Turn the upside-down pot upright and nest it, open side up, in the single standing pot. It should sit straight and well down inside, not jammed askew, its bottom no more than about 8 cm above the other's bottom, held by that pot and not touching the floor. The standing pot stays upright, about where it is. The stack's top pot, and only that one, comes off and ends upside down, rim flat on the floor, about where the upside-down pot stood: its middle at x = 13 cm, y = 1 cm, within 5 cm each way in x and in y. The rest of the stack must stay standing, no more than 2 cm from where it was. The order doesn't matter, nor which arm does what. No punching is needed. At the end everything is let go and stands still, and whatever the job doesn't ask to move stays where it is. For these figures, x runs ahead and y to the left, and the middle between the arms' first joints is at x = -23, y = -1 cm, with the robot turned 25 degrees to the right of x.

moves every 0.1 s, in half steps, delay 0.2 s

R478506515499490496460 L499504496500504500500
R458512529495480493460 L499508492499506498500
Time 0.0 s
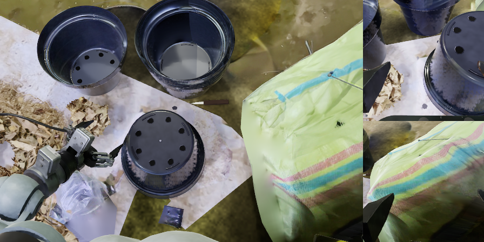C572 R604707263510557582599497489102e557650122 L452745323548560564579502439101e389661198

R436514546495472491460 L494514490497508499500
R426518552494468490460 L493518488497510499500
R418518555494464490460e612496534 L493520488497512499500
R420518554494464490460e623494547 L492524484497512497500
R419520552494464490467 L492524484497514497500
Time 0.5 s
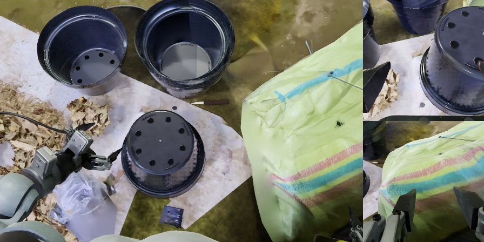C572 R591711272498561579599490510042e573651126 L452747321554559560574500433101e386660200

R421522552494466490480 L494524485497514499500
R423522551492466490494 L495524487499514498500
R424522553491466488500e617504605 L497524486499516496500
R426520554493466488500e606506616 L495528487497514497500
R425522550493464488500 L496526489497514497500
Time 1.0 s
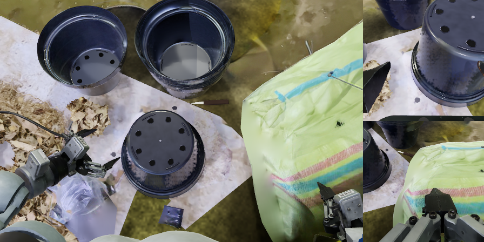C572 R572716285481567572590483540000e600654143 L451752316563559551564497424101e383659206

R426522552494464490500 L499526485497514497500
R427520556494466490500 L498526488497514499500
R427522556494468490500 L500526489497514499500
R427524556493466488500 L500526489499516496500
R435532553492464484500e561448680 L500528489499514496500
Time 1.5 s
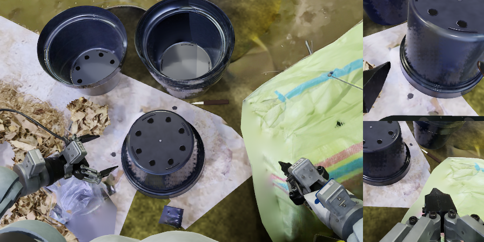C572 R552721298467573559571478567000e617661173 L451758312571558541554494416101e380660213

R435538555494462483500e532462678 L498530490497514499500
R437546559494462483500 L501524491497514499500
R440550557492466486500 L500522494497512499500
R442556556493468488500 L502520493497510499500
R445562558493468488500 L502520495499508498500
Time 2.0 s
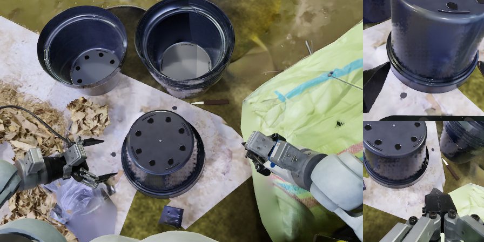C572 R534729311459580543544476587000e625655214 L451764309577557530542491410101e380664220

R449572558492468486500e449496629 L501516497499508498500
R454578558492470486500e441494625 L500516496497508499500
R468574551493474488500 L501512497499506498500
R476568543494480490500 L501510497499506498500
R488556535497486493500 L501510497
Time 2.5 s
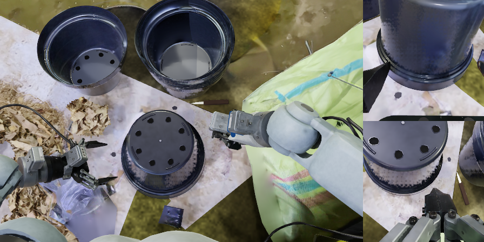C572 R518745324457587525514479597000e613657244 L452768308580556523535489407101e380666225

R488542526498488494500 L500508500500504500500
R501524515499494496500 L502506499
R503508507
R505502502
R504502500
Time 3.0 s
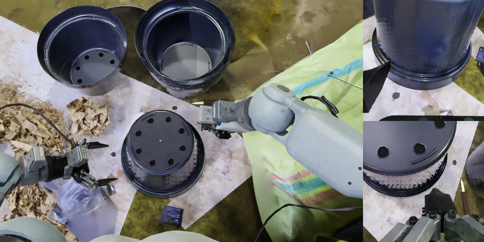C572 R514755330458589518503481598000e604658255 L452770307581555520532488406101e381668227

R504502500
R504502500
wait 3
R498534501 L508510503
R494570502 L513520506
R492602495 L521528509
R491612493 L521534511
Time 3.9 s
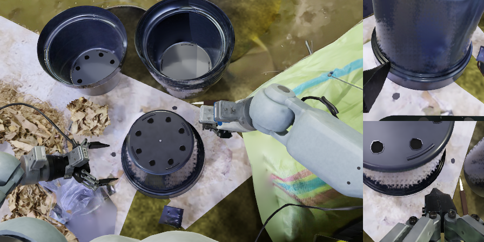C572 R515759331458589519503480598000e603660256 L453771308581556520531489406101e382669228

R491590493 L528536513
R488566492 L534536515
R481534495e474528495 L533526513
R477520492e480524493 L528516511
R477508492 L518508508
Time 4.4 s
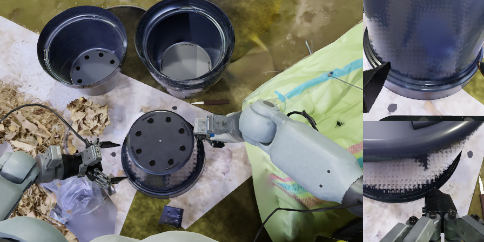C572 R512779330459589519502480598000e594669256 L459779310581555520531489406101e387676231

R481504495 L516504507
R488502496 L508502503
R488500496 L504502500
R490498495 L504502499
R490498495 L504500499
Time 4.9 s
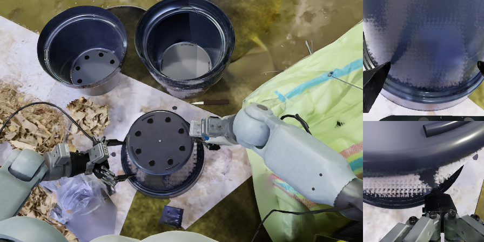C572 R510781329459589519503481598000e592671255 L463781312581556520531489406101e389679232

R490498495 L504500499
R490500495 L504500499
R490500495 L504500499
R490498495
R490498497
R490498497
R492498497
R492500497
R492498497
R492498497
R492498497
R492498497
R492498497
R492498497
R488496496498500501505 L506498500500500500495
R483494494 L511496502500500500495
R483480494 L511482502500500500495
R483468494 L509468501501500497505
R479452480501496504500 L506452489506502498500
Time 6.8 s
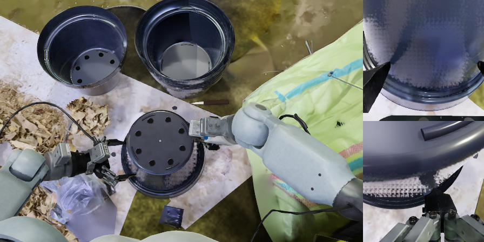C572 R510781329461590519504481598000e591672255 L463781312580556520532489406102e389679232

R480444469504494505500 L507442480509502496500
R477436440507488506500 L506432453518502497500
R476430419511484506500 L503426435526504496500
R475428411514478508500 L503420428535506495500
R477426417518474508500 L504420437541508495500
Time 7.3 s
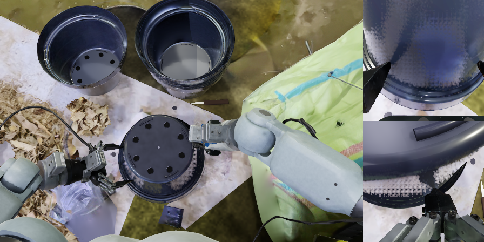C572 R509770322459589521501478597000e600668251 L462771305580555524532496405101e384671223

R477432429520472507500e549480454 L504426449544508496500
R475438435519472505500e539484457 L504432455544510496500
R475450447516478507500 L504444466535508497500
R475460458514482508500 L503456475529508497500
R479474474508488505500 L507470491518506497500
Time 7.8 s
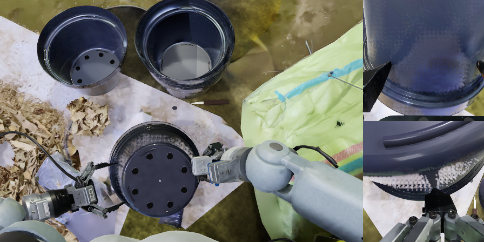C572 R508757306453584526483463591000e612663240 L461757291582543536526529408100e384659204

R481484484501494504500 L508482499506504498505
R481488490 L508486503
R481490490 L510488503
R482490492 L510488503
R482490492 L510488503
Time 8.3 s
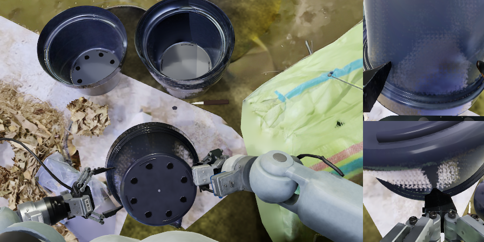C572 R508754303451583527479459589000e615661237 L460754288583540538523537410100e386658200

R482490492 L510488503
R482490492 L510488503
R482490492 L510488503
R482490492 L510488503
R482490492 L510488503
R482490492 L510488503
R482490492 L510488503
R480480482508488503500 L509476496516506496500
R480472471514482503500 L506466489529510497500
R479470457517476504500 L505460474537516496500e395410679
R478472453519474504500 L505458468544520496500e442446627
R475474456520472503500 L504456471548524497500e475476574
R473472459520472503500 L502462478546524497500
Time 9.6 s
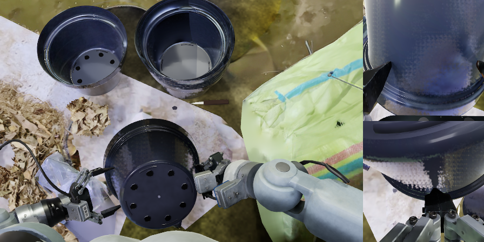C572 R508750301449580532470449581000e618658234 L460750288585533541518554418099e372647218

R476472466522474502500 L503472490542522499500
R475470469523474504500 L501474497541520501500e499508520
R475472469522474502500 L500476500541520501500e492502541
R475476469522476500500e510496481 L501476497541524501500
R475478469523476500500e508498482 L502482499541524501500
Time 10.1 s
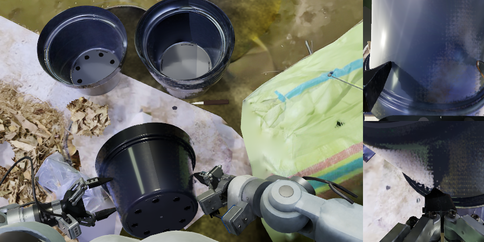C572 R507746295444575536454436561000e622654230 L459743283593519533503582443099e369646227

R475480469522476502500 L500484504541524501500e495504553
R474482471522476500500 L498488507539524502500e496502562
R475486473523476498500 L500490506539526502500
R475490475523476498500 L501496508540526499500
R475492475521478498500 L501498513540524499500
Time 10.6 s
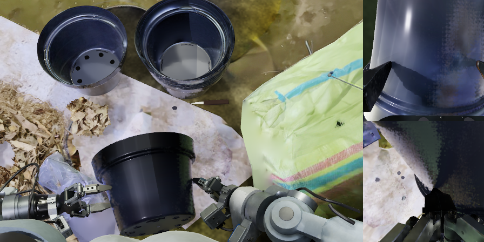C572 R506744292441570540443429540000e624653227 L458740281597513518492596473099e368646237

R475498480521478498500 L499504520541524501500
R474502482523478498500 L499506520541524501500e508518538
R474506488524478495500 L499510524541524501500
R472510489524478495500 L498512522541526501500
R472512494524478495500e488518509 L499514526540524499500
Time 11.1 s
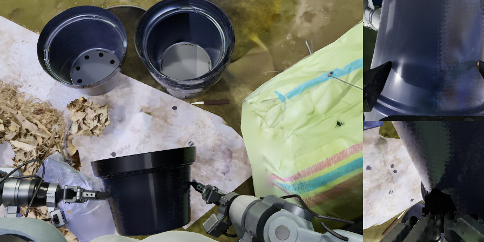C572 R504745290439565545432428512000e624653228 L457743282599514497487598514099e370651245

R473514496521480494500e486520509 L499514530540522499500
R474518499521480492500 L501516530540522499500
R475518501522480491500 L501516532540522499500e511512539
R475520503524480491500 L504518533541522501500e511508539
R472520504525480493500 L501522530542522503500
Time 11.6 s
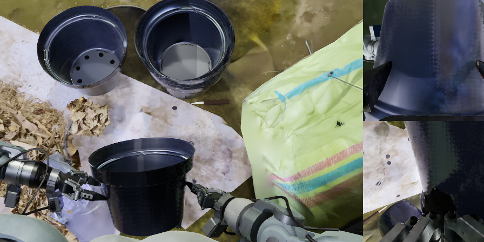C572 R501750291437561548426435486000e621656231 L454751286595523481490586550098e373656252

R472522506522480491500 L501522532541520501500
R473522508522480491500 L502522533541520501500
R473522514524480489500 L505524535543520501500e506500528
R474524516525480488500 L505524535544518502500e504494526
R470522518525480488500e472524522 L503526531543518505500
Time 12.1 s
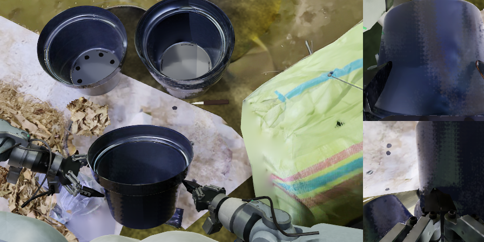C572 R498757294436559550423449462000e616660237 L450760293589538473497561579098e375658258

R475522518525482488500e471524520 L506524528542518503500
R477522519525482488500 L510520526542516503505
R477520519525482488500 L510520526543514505500
R479524517525482486500 L512520519543514505500
R480524516523482487500 L513522512540512504505
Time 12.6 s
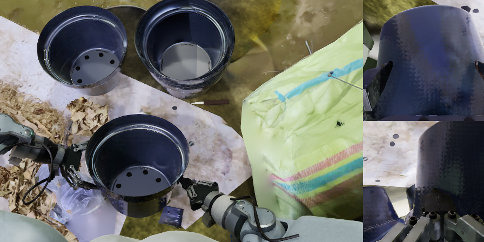C572 R494765297436557552425470441000e609664242 L447769302581555480506527596097e375656261

R482528515518488491500 L515526505530510501500
R486532514515492494500 L519530499521508498500
R486526509509494501500 L521528494509504496505
R484518508506496504500 L521522492e514522508
R486510509 L519516493e511514513
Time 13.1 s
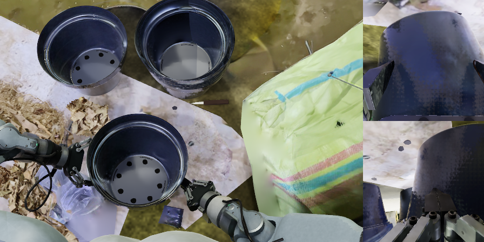C572 R493775298437557553430487430000e603669246 L445778307575565491512500599093e374656260

R486506508 L519512493
R486496508 L518504497500500496505
R485490506 L519498499
R483486506 L517494500
R482486505 L517492500
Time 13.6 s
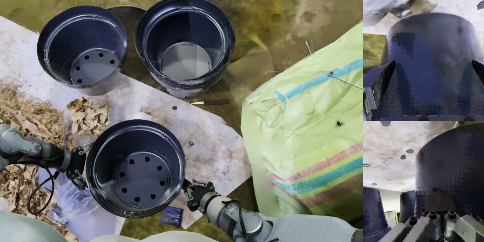C572 R493780299437556553430488430000e600672246 L446783305575565490513500599092e376659261

R482486505 L517492500
R482486505 L517492500
R482486505 L517492500
R482484505 L517492500
R482484505 L517492500
R482486505 L517492500
R482486505 L517492500
R482484505 L517492500
R482484505 L517492500
R493492503501498504490 L506496500500500496514
R504500499 L496500501
R511498500 L481498505500500496496
R519500504 L466494507499500498492
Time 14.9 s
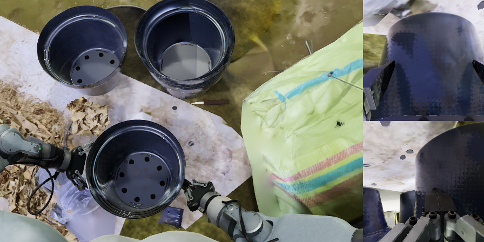C572 R492780299436556553430487429000e600672246 L446783305576564490513499599096e376659261

R528500506 L447484512495490504494e485468512
R533500507 L437474515493482505500e476450509
R536498505e522492479 L436460507485472506500
R536494505e526492477 L449450502479462506500
R536486505 L455446500477460507500
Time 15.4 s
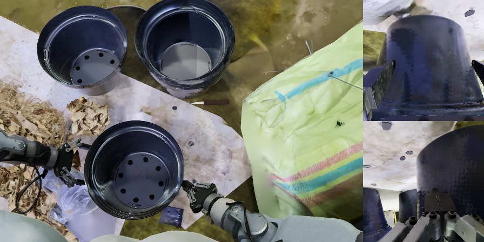C572 R495779297435555552431486429000e602671245 L437778308578563495503504600091e374653262

R532478505 L461444498477460507500
R531466507 L471450492477460507500
R532460505 L481454490477460507500e498400544
R533454502 L492458486476460505500e510406560
R536450503 L499460485476460505500
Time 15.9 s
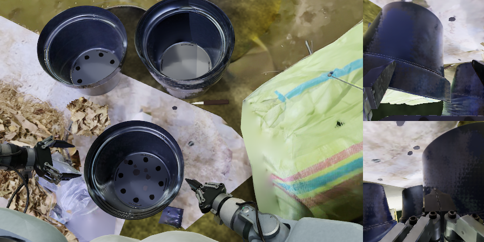C572 R500774297435555553431486429000e608667241 L426765310573567512465522591091e368630268

R534452504 L501462485476462505500
R530456506e533468474 L505464481474462506500
R527462503e529474474 L510466481474460506500e543434567
R526464505 L514466482476460505500
R522468507 L516468479476460505500
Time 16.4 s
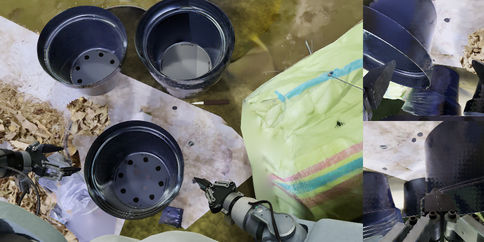C572 R506764296435555552431486429000e616659238 L425756309562574525432536564091e375609284

R523472508 L517468483478460504500
R522478507 L518470491482468503500
R521482505 L516476492484474502500
R519484504 L510482498490480502500e504474494
R517486506 L510486498492486501500e498480490
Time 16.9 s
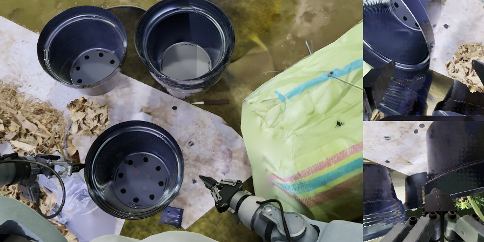C572 R509757296435554553431486429000e620654235 L427749306550582529414542529091e382597293

R516492507 L505492502496492501500
R513498506 L502494506
R513500506 L498498505
R513500506 L498498505
R514502508 L498498507
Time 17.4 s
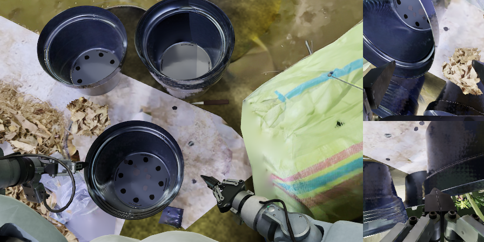C572 R510754296435554553431486429000e621652234 L428747304546584529411542520091e383594292

R513502506 L498498507
R508502505 L500498504
R506500504
R503500503
hold
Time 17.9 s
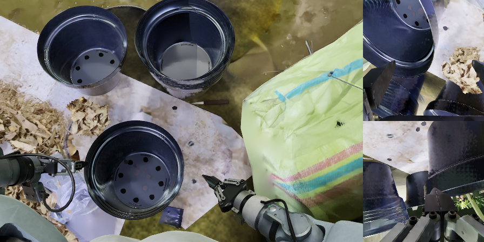C572 R511755296435555553431486429000e622652234 L428747305546584530411542520091e383594292

hold
hold
L510524509500500500460
L519546516500500500460
L522550517499500498460
L517542517500500500468
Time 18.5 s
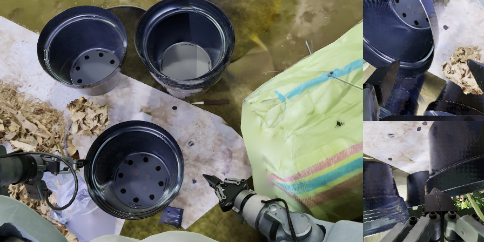C572 R511755296435555553431487429000e622652234 L429748306546584530411541520082e382595291

L513532512501500502479
L512524508500500500490
L508518503
L503516503
L502510499
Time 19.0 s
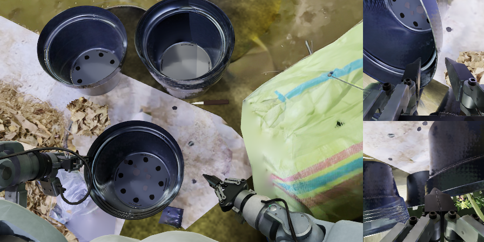C572 R511755296435555553431487429000e622652234 L434757309546584530411542520030e375607285

L499504498
L497502497
L497504497
L497504497
L499502496
L499502496
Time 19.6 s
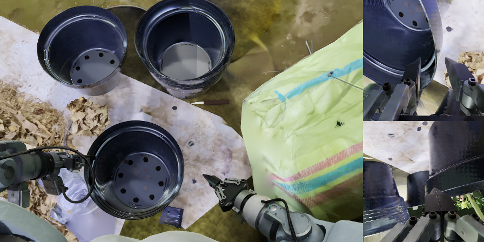C572 R511755296435554553431487429000e622652234 L435759310546583530411542520030e374609283

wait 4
L500500500500500500470
L500500500500500500470
L500500500500500500480
hold
hold
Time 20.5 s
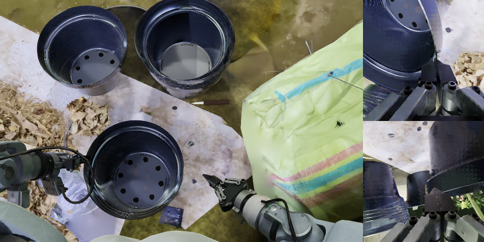C572 R511755296435555553431487429000e622652234 L435759310546584530411542520002e374608283

hold
L500478500
L500458500
L498428511
L494410524499498498498
L481398552502496499498
L473396564
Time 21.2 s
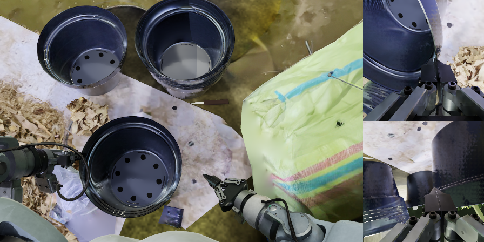C572 R511755296435554553431487429000e622652234 L433750311546584530411542519002e381597289

L466396573503496501498
L465396576503494501498
L465394576
L462394579503496501498
L456406592503492501498
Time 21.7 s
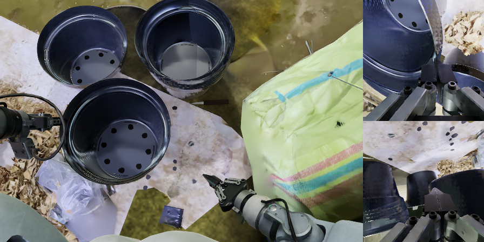C572 R511755296435554553431487429000e622652234 L426724327545584531411542515002e396571292

L453416600503490501498
L445444613503488501498
L440464624504486500498
L437486625504484500498
L435496626503482501498
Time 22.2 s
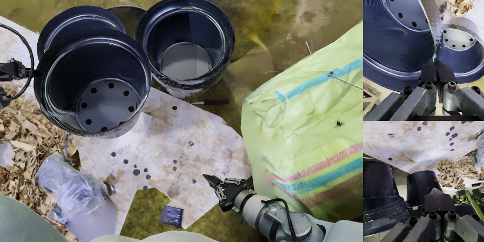C572 R511755296435555553431487429000e622652234 L414705350542584534410542507002e403561288

L437504627503482501498
L437504627504484500498
L445504609504486500498
L452502593503488503498
L469500570503492501498
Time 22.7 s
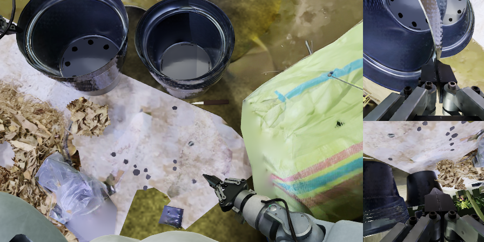C572 R511755296435555553431487429000e622652234 L399706378536584541410542494002e398573295

L478500554503494501498
L487500528
L497496514
L502496506
L501498504
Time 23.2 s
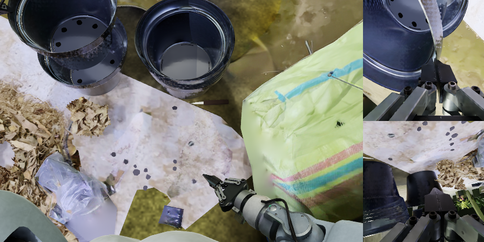C572 R511755296435555553431487429000e622652234 L392707390533584543410541489002e396580300

L501498504
L501496504
L501496504
L501498502
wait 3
L502526499
L501550497
L499578492
L498588494
L499592496
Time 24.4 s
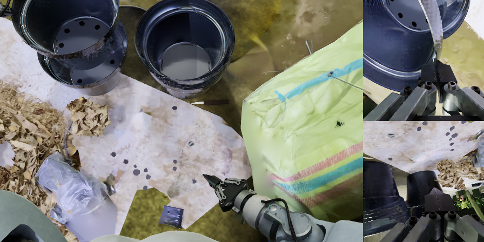C572 R511755296435555553431487429000e622652234 L393713391533583544410542489002e395585301

L497594497
L497594497
L497592499
L497582499
L495572498
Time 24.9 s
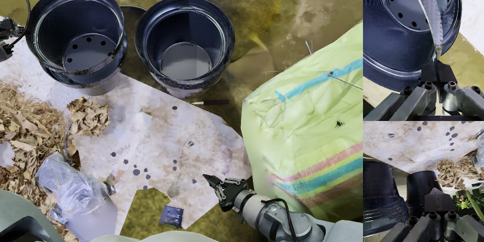C572 R511755296435555553431487429000e622652234 L393736391533583544410542489002e394601307

L497554499
L497542499
L498528501
L498522501
L498516501
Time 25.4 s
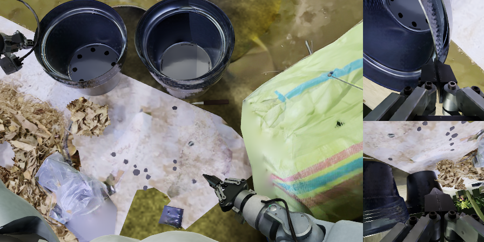C572 R511755296435555553431487429000e622652234 L393750390533584544410542488002e397613311

L497512499
L497508499
L499504498
hold
hold
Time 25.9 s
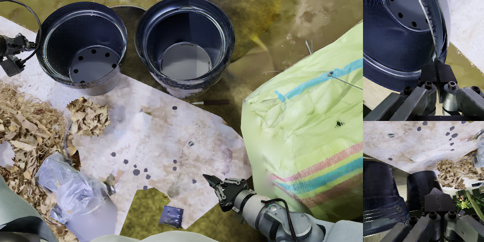C572 R511755296435555553431487429000e622652234 L393753391533583544410542489002e398617312

L497500499498500501540
L497500499498500501540
L497496497498500501540
L496492495500500500540
L496462489500500500538
L494436483498498501526
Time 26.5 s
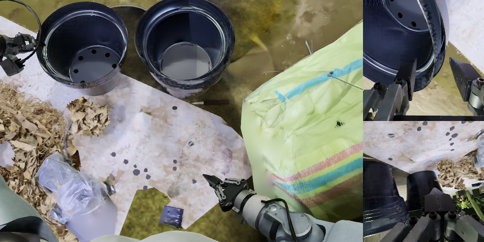C572 R511755296435555553431487429000e622652234 L393752391533584544410542489047e398615311

L524412478499492496511
L554406468496488495500
L592432456493482492500
L615458454493478492500
L629478446493478492500
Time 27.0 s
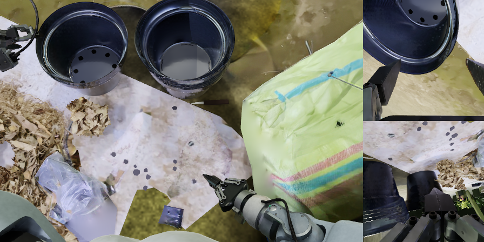C572 R511755296435555553431487429000e622652234 L394737386530585544410541483079e392599304

L627484445491478493500e501460480
L627486445491478493500e501472485
L631482450493478492500
L631484450491480493500
L631484450491480493500
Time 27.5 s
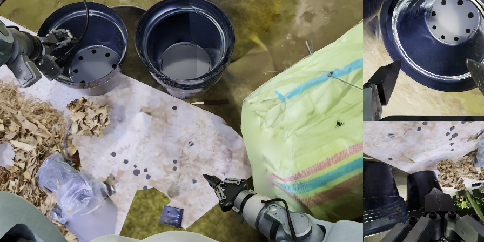C572 R511755296435555553431487429000e622652234 L421730376523586546418543461079e393586299

L627484451491480493500
L627488445491480493500
L624486448492480495500e520520529
L624488448492480495500e529522536
L606488459493484494500
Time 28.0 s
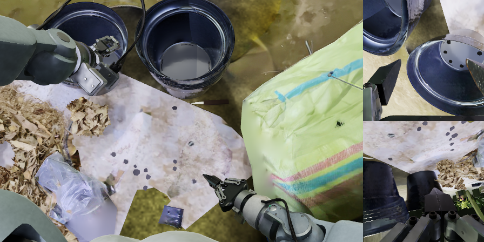C572 R511755296435555553431487429000e622652234 L453725364516588545433543440079e398584303

L589492464494488496500
L561496474497490497500
L552496478497494497500
L525500486e524492512
L513500495e517490506
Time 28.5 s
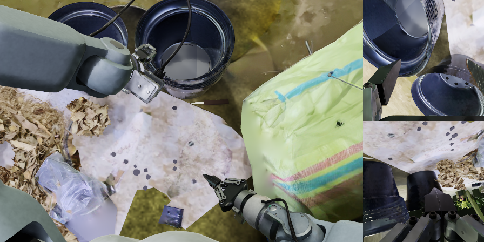C572 R511755296435555553431487429000e622652234 L474722356513589543444542429079e405588310

hold
hold
hold
L506530515500500500460
L511562530500500500460
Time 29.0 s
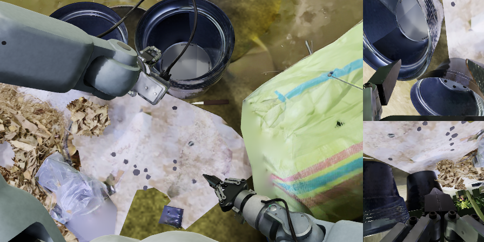C572 R511755296435555553431487429000e622652234 L477723355513590543444542428079e409588313

L508576533500500500461
L508570531500500500480
L506554526500500500491e548524529
L505540519e545512523
L499528515
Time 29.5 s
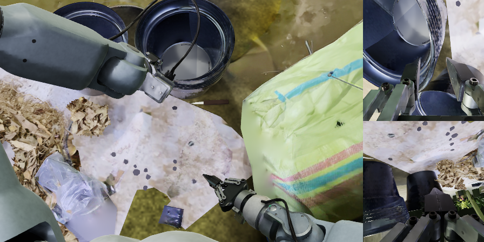C572 R511755296435555553431487429000e622652234 L479736361513589543444542429031e415596319

L497524510
L500512504
L503504501
hold
hold
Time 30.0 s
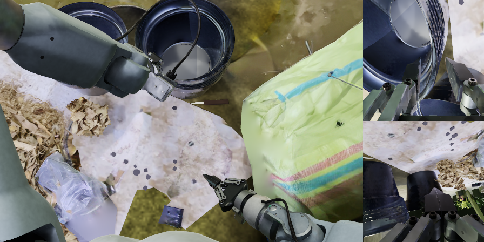C572 R511755296435555553431487429000e622652234 L480741364513589543444542429030e421598322

hold
hold
L500502500498500501470
L500500500500500500470
L500500500500500500481
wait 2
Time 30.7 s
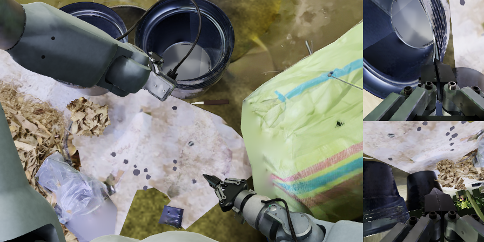C572 R511755296435555553431487429000e622652234 L480741365513589543444543429002e422598322

hold
hold
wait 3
L500482500
L498464501
L500434504502502499499
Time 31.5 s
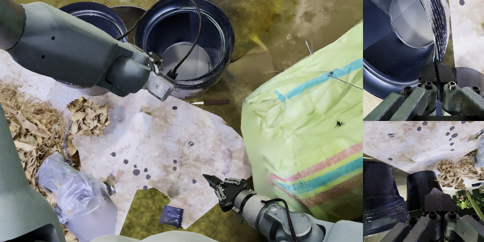C572 R511755296435555553431487429000e622652234 L480741364513590542444542429002e421597321

L500416506
L500388511502504499499e478412455
L501368515504508499499e473402442
L500356517506508498499
L502356516506506498499
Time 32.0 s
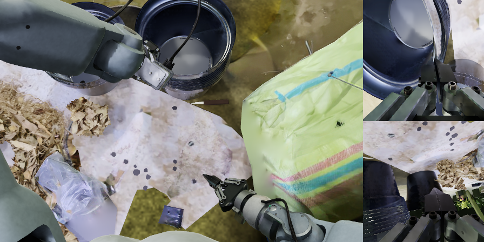C572 R511755296435555553431487429000e622652234 L478723363513591540442540429002e416583314

L499356513504506499499
L495356510506508498499
L468400474506520498499
L443444434506532498499
L425490400499534498499e391516383
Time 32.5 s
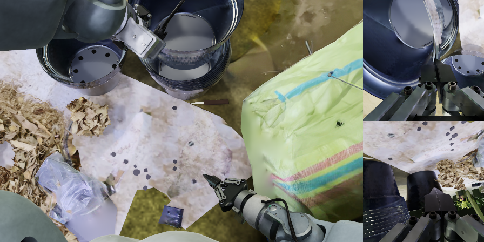C572 R511755296435555553431487429000e622652234 L476690363517590540436541435002e405565294

L428504397501534497499e407520379
L429514399501534497499
L429518399501534497499
L427534404501530497499
L429548405499528498499
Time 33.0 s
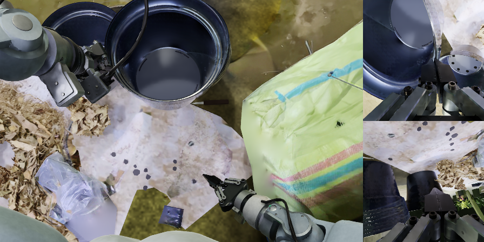C572 R511755296435555553431487429000e622652234 L458690339529590532418541460002e386565268

L438570412499526498499
L445582423499524498499
L455598432497520499499
L457608444500516500499
L464614450499516498499
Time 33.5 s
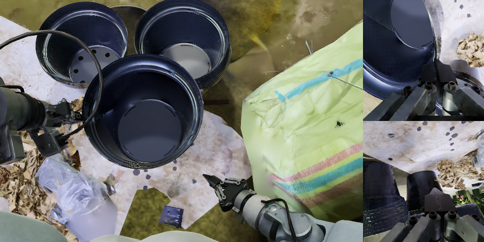C572 R511755296435555553431487429000e622652234 L443706317538590523411542484002e384564259

L465614449497516499499
L468598461500512500499
L473582468500510500499
L479560480500508500499
L482544487
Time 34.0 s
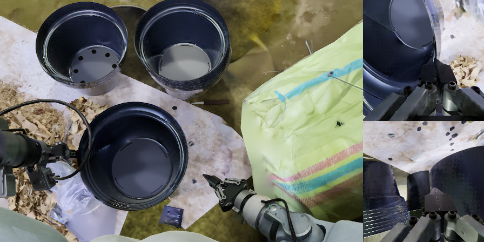C572 R511755296435555553431487429000e622652234 L435733304541590517409542497002e377580270

L491520499
L497506503
L501498508
L501498508
L501498508
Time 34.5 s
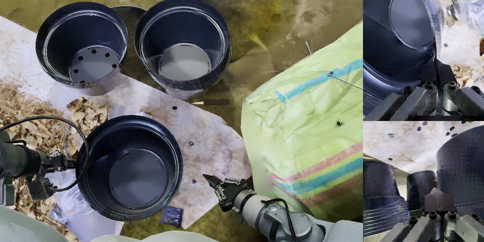C572 R511755296435555553431487429000e622652234 L432741300541590515409542498002e375587273

L501498508
L500498506
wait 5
L502530506500504500499
L504558509498508501499
L501566508496506501499
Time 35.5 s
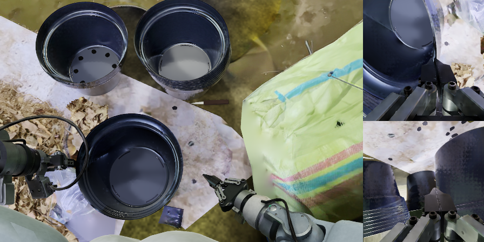C572 R511755296435554553431487429000e622652234 L432741301542590516409542500002e374589273

L498556511
L497544508499502503499
L497534503
L497524503500502500499
L498518501
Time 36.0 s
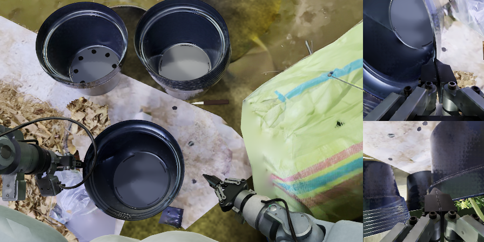C572 R511755296435554553431487429000e622652234 L433754303541590513409541503002e371603275

L499510498
L499504498
hold
hold
hold
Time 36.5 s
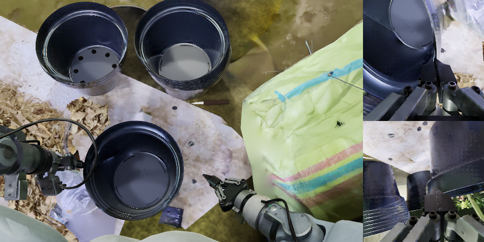C572 R511755296435554553431487429000e622652234 L433757304542590513409541503002e371606275

hold
L501500497500500500540
L499498498500500500540
L497494499500500500540
L495492498500500500540
R498506501 L487484499504508499540
R494510500 L480476497507514497540
R487516499 L473490502516524496530
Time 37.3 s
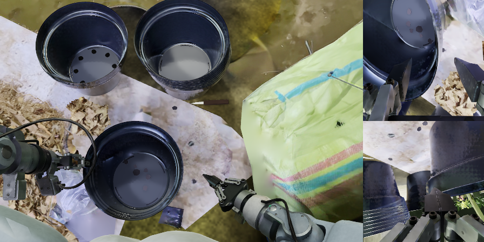C572 R511755296435555553431487429000e622652234 L433756304542590513409542505061e371605275

R485516499 L472506506521534494517
R485518499 L471516507523538493506
R485520501500502500500 L469518510525538493500
R481522501 L471520509525540493500
R478524500 L469522510525540493500
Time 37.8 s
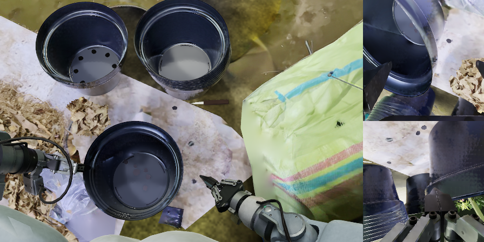C572 R509758296435555553431487429000e620655235 L429754305551585514417544533099e371603276

R478526500500502500500 L471522513525538493500
R481530501 L473522513525538493500
R480528499 L479522512527540492500
R484526502500502500500 L482524513527540492500
R485522501 L490526512525540493500
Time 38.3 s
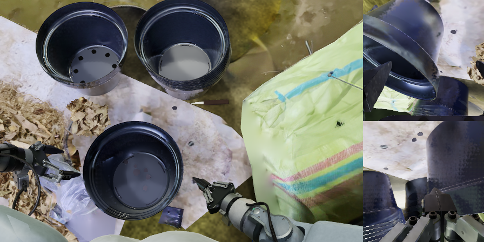C572 R504765296436555554430487430000e615661237 L425759307564576510444538574099e370614276

R485520501 L494528513527538492500
R488520502 L508530514528538489500
R488518502e487520494 L514534508526540490500
R490516502e489518494 L529536508526538490500
R492514501 L536540510527538492500
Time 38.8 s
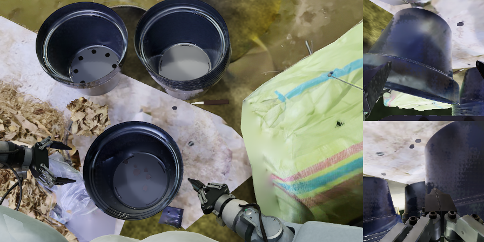C572 R501771296437555554429487431000e611666239 L426766306573568500479521595099e370628274

R490512502 L537536507522532491500
R490510502 L530528510519526493500e512558487
R492510501 L518520508516518496500e507542484
R494508500 L514514508511512496500
R494504500 L505508502506506498500
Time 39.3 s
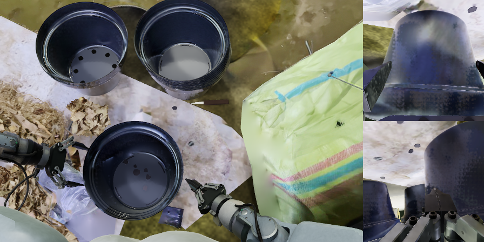C572 R500774297437555555429487431000e609669238 L434774306576564490510504599099e373643273

R494500500 L503502507
R496498501 L496500501
hold
hold
hold
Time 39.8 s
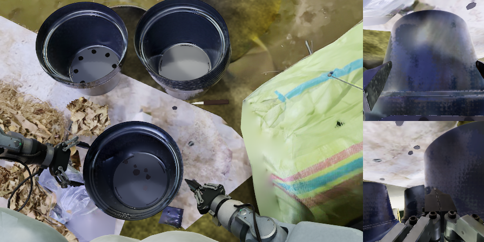C572 R499775297437555554429487431000e608670239 L436776306577563489515499599099e374649269

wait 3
R475506503 L518510497
R453510507 L536520495
R453506505 L545516494
R469504503 L537508496
R482504503 L523504500
R481500501 L522504500
R489500500 L516502498
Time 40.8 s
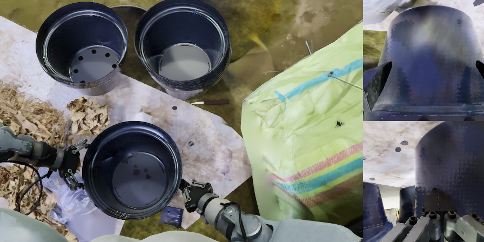C572 R491776298437555555429487431000e603673241 L442779305577563489515499599099e375651269

R492498501 L514498497
R491496499 L514498497
R491496499 L514498497
R493496498 L514498497
R493496498 L514498497
R493496498 L513498495
R493496498 L511498496
R493496498 L511498496
R493496498 L512498498
R493496498 L512498498
R493496498 L511496496
R493496498 L511496496
R491490499500500500505 L514494497499500498495
R489484500 L516490496499500498495
R489472498 L516478496499502496495
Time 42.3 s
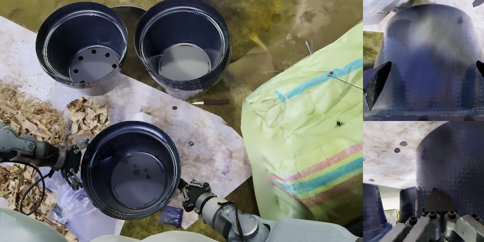C572 R490777299438556555428487431000e602674241 L443780306576564490514499599100e375651269

R489462498 L516466496499502496505
R490450497498500507500 L517454494493500494500
R492444497495502508500 L520448490489498494500
R493446494490506512500 L520450484477496490500
R495448491485510516500 L522452479467494487500
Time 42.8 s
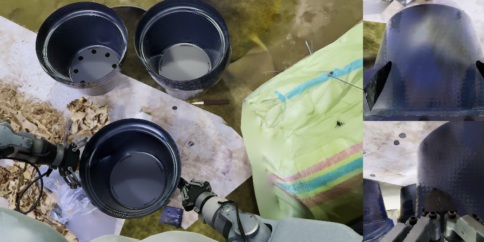C572 R490771298438556555427486433000e605671241 L443774305576564488514503599099e373647270

R496452489482512520500 L522460479463492486500
R496454489482512520500 L524464478461490487500
R497456486482512520500 L525464475462488489500e503524486
R497456482481512518500 L526462473463486488500e502520484
R499458481481510518500 L527460475463484486500
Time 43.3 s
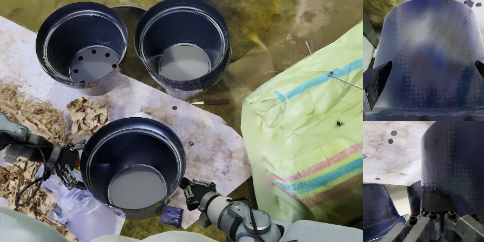C572 R493762297438557553423467445000e611667237 L445764300582552476508533594098e373647271

R498458477479510519500e525490465 L524462474461484487500
R498460479479510519500e522492464 L525464475462482489500
R495460476479512517500 L524466474462482491500
R493468477483508513500 L520470479469484493500
R491472478485506512500 L518474487476488492500
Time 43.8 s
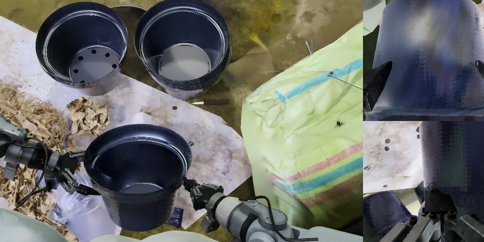C572 R497755294437558551423448463000e617664229 L449755293590535473499563578098e373649268

R488482479491502510500 L513482495488492496500
R485486484498498505500 L510492503
R484490485 L508494503
R482490487 L507496506
R482490487 L507496506
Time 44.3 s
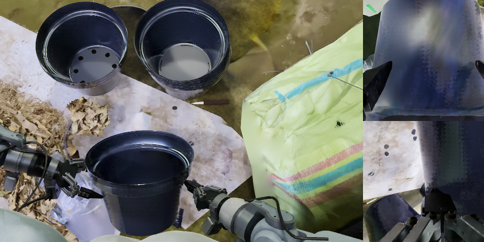C572 R499752293437559550423442472000e619662226 L451752289592529475495573568098e373648267

R484490487 L507496508
R484490487 L507496508
R484490487 L507496508
R484490487 L507496508
R484490487 L507496508
R484490487 L507496508
R484490487 L507496508
R484490487 L507496508
R487484483492500507500 L513486499490492495500
R490476480485506512500 L517476494476486494500
R491468478480510514500 L518470487467480493500
R493464475478510515500 L518466485463476493500
R491464476478510515500 L519468482460476492500
R490464480476512516500 L517470483461476494505
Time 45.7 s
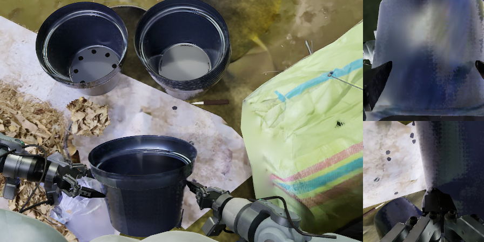C572 R501750292438561548425436485000e621661224 L453748287596522480492584553098e372647266

R490462485476512516500 L516472485462474495500
R490464485478512515500 L516474485462474495500
R489466489480512514500 L517478487461474494500
R487468488477512513500 L515482490461474494500
R486472491477512513500 L512486493462476495500
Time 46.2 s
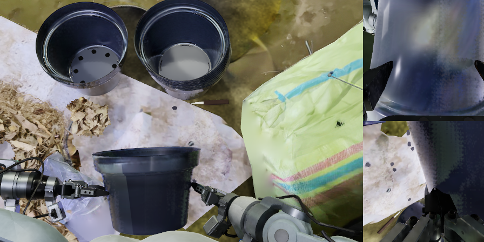C572 R504746290439565545431428511000e623658220 L456741284599513498488598519096e370643264

R485472495477512513500e498506490 L513488495462476495500
R486478497476512511500e495510493 L512494498462476495500
R483482496476514511500 L513500495460476496500
R484488498478514510500 L512504498460476496500
R484490502478514510500 L511506496460476496500
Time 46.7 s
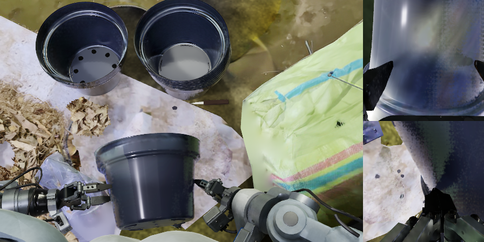C572 R507744291441570540440429537000e623659218 L459738283598511517493598482096e369641262

R482494505478514509500 L512512498461478498505
R484496508478516509500 L514514497460480496500
R484498508478516509500 L513516499460480496500e497500486
R484500508477516507500 L515518499458480497500e497498486
R485504510477518507500 L518516502458480497505
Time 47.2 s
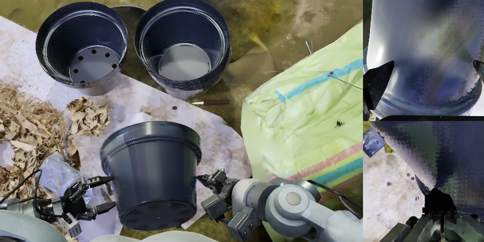C572 R509746294444575535452437561000e621661220 L460742285592518534503586448094e368640260

R485506512477518507500 L519516504459482494500
R487508511476518505500 L520518503459486494500
R489510515478518504500 L521522505458486497505
R491516521477520502500e473530519 L525522514458488497500
R492522524477520500500e468532523 L529522519457488495500
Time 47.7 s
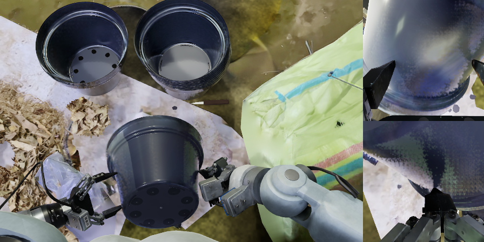C572 R510749298449581530466449579000e618664224 L461748286586530542516563424091e368639259

R493528533477522502500 L529526530457490495505
R495534538478522500500 L530528533457492495500
R498544544478522498500 L533532547460494496500
R499550552478522498500 L533538554458494497505
R503556563480518499500 L535544570466496496500
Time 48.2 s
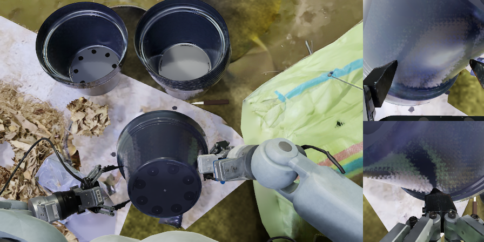C572 R513757308457587524486468594000e609671232 L465759292580548536528524407087e369640262

R505562569482516498500 L536554572471500498500
R502560549487510501500e445524536 L533552552480500497500
R495550532492504501500e455522524 L526536550492500497500e523560487
R487542505494500502500 L518526531499500496505e518548485
R482534492 L511520517
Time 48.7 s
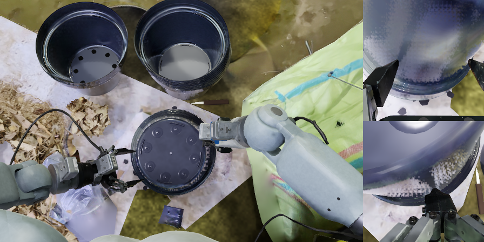C572 R518771326464591520501479598000e598676243 L470773306578557525532498405084e373651264

R479526484497496503500 L510514505
R479520484497496503500 L512508504503502497505
R479510484498496505500 L511500502
R476504483498494505500 L511498500
R476500483498494505500 L510496498499502498505
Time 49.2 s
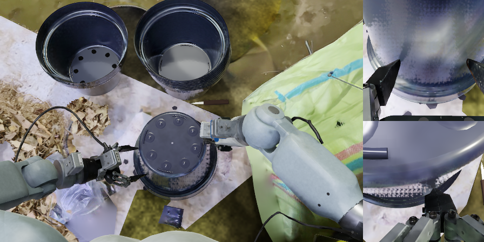C572 R519777327465592519502480598000e594679244 L470778309578557525532498405081e376658261

R476498483497496503500 L510496498
R475498484497496503500 L510496498
R475496484498496505500 L509496496
R475496484498494505500 L509496496
R475496484498494505500 L509496496
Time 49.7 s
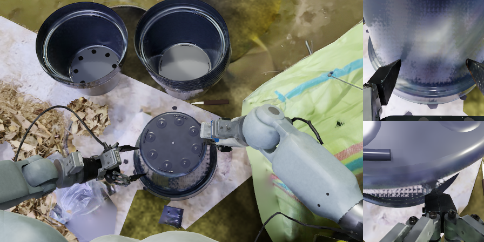C572 R519778327465592519502480598000e594679244 L470779310578557525532498405079e376658262

R475496484498494505500 L509496496
R475496484498494505500 L509496496
R475496484498496505500 L510496498
R475496484498496505500 L509496496
R475496484498494505500 L509496496
R489498494498494505490 L504498499501500497514
R504500500498496505500 L496500500
R517488504 L483496494501500497496
R529478508 L469494491499500498489
R536452503 L450482487498500501491
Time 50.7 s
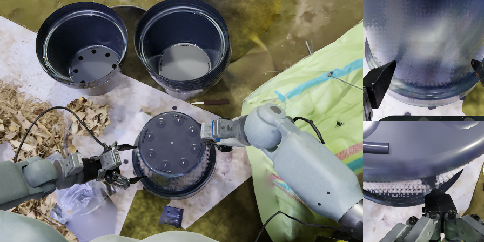C572 R518778327463591518500481598000e594679244 L470779309579556525532498405090e376659261

R536434493 L442470488
R527404486 L444438487
R520384479 L454412486e468396517
R514390482 L465414486e476398522
R513408482 L475428486
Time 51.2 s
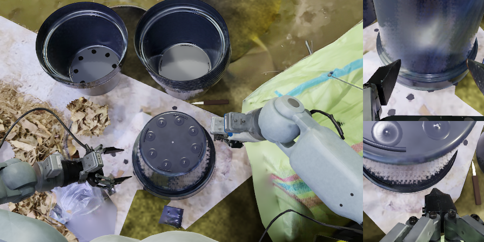C572 R524762326462591517501482598000e602673242 L459768306579556525532497405079e371646264

R511434483e520488486 L478448487
R513450489e512494487 L482462492
R508476493 L489482494
R511496496 L492496497
R512504498 L496502500
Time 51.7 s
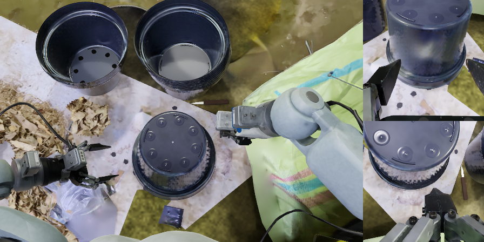C572 R525743323462591518500481598000e609668240 L454754304580555525532497405079e368628270

R512504498 L494502502
R512504498 L494500502
R512504498 L494500502
R508504499 L494502502
R504502500
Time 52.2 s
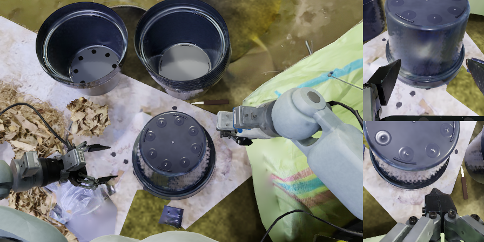C572 R525743322462591518500481598000e609668239 L454753304580555525532497405079e368626270

R504502499
hold
hold
hold
hold
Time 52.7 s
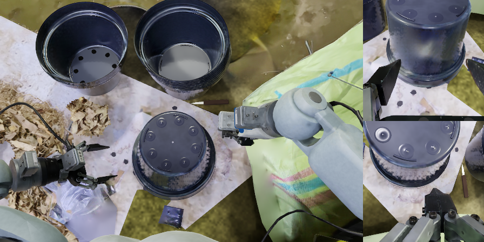C572 R526743322462591518500481598000e609667239 L453753304579556525532497405079e368626270

R500500500500498500540 L500500500500500500522
R500500500500500500540 L500500500500500500522
R501500502500500500540 L500500500500500500516
R500500500500500500540
R498500501500500500540
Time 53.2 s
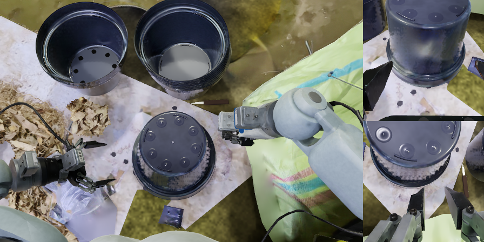C572 R526743322462591517500481598033e609667239 L453754304579556525532497405099e368626270

R498500501500500500540
R500500500500500500535
R500500500500500500522
R500500500500500500510
hold
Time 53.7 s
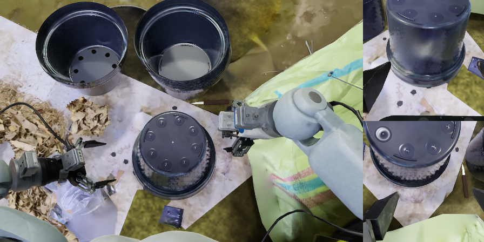C572 R526743322462591517500481598095e609667239 L453754304579556525532497405101e368626270

hold
hold
hold
hold
hold
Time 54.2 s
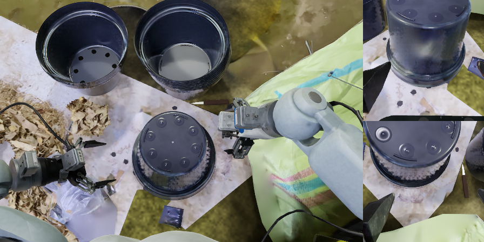C572 R526743322462591517500481598101e609667239 L453754304579556525532497405101e368626270

hold
hold
hold
hold
hold
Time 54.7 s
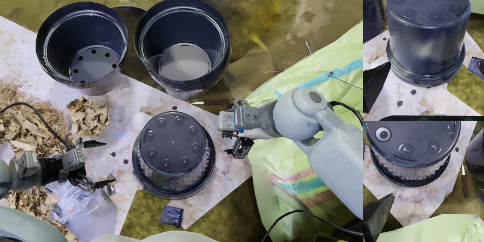C572 R526743322462591517500481598101e609667239 L453754304579556525532497405101e368626270

hold
hold
hold
hold
hold
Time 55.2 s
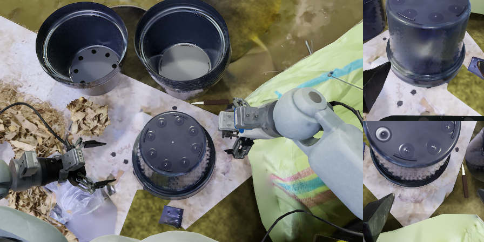C572 R526743322462591517500481598101e609667239 L453754304579556525532497405101e368626270

done
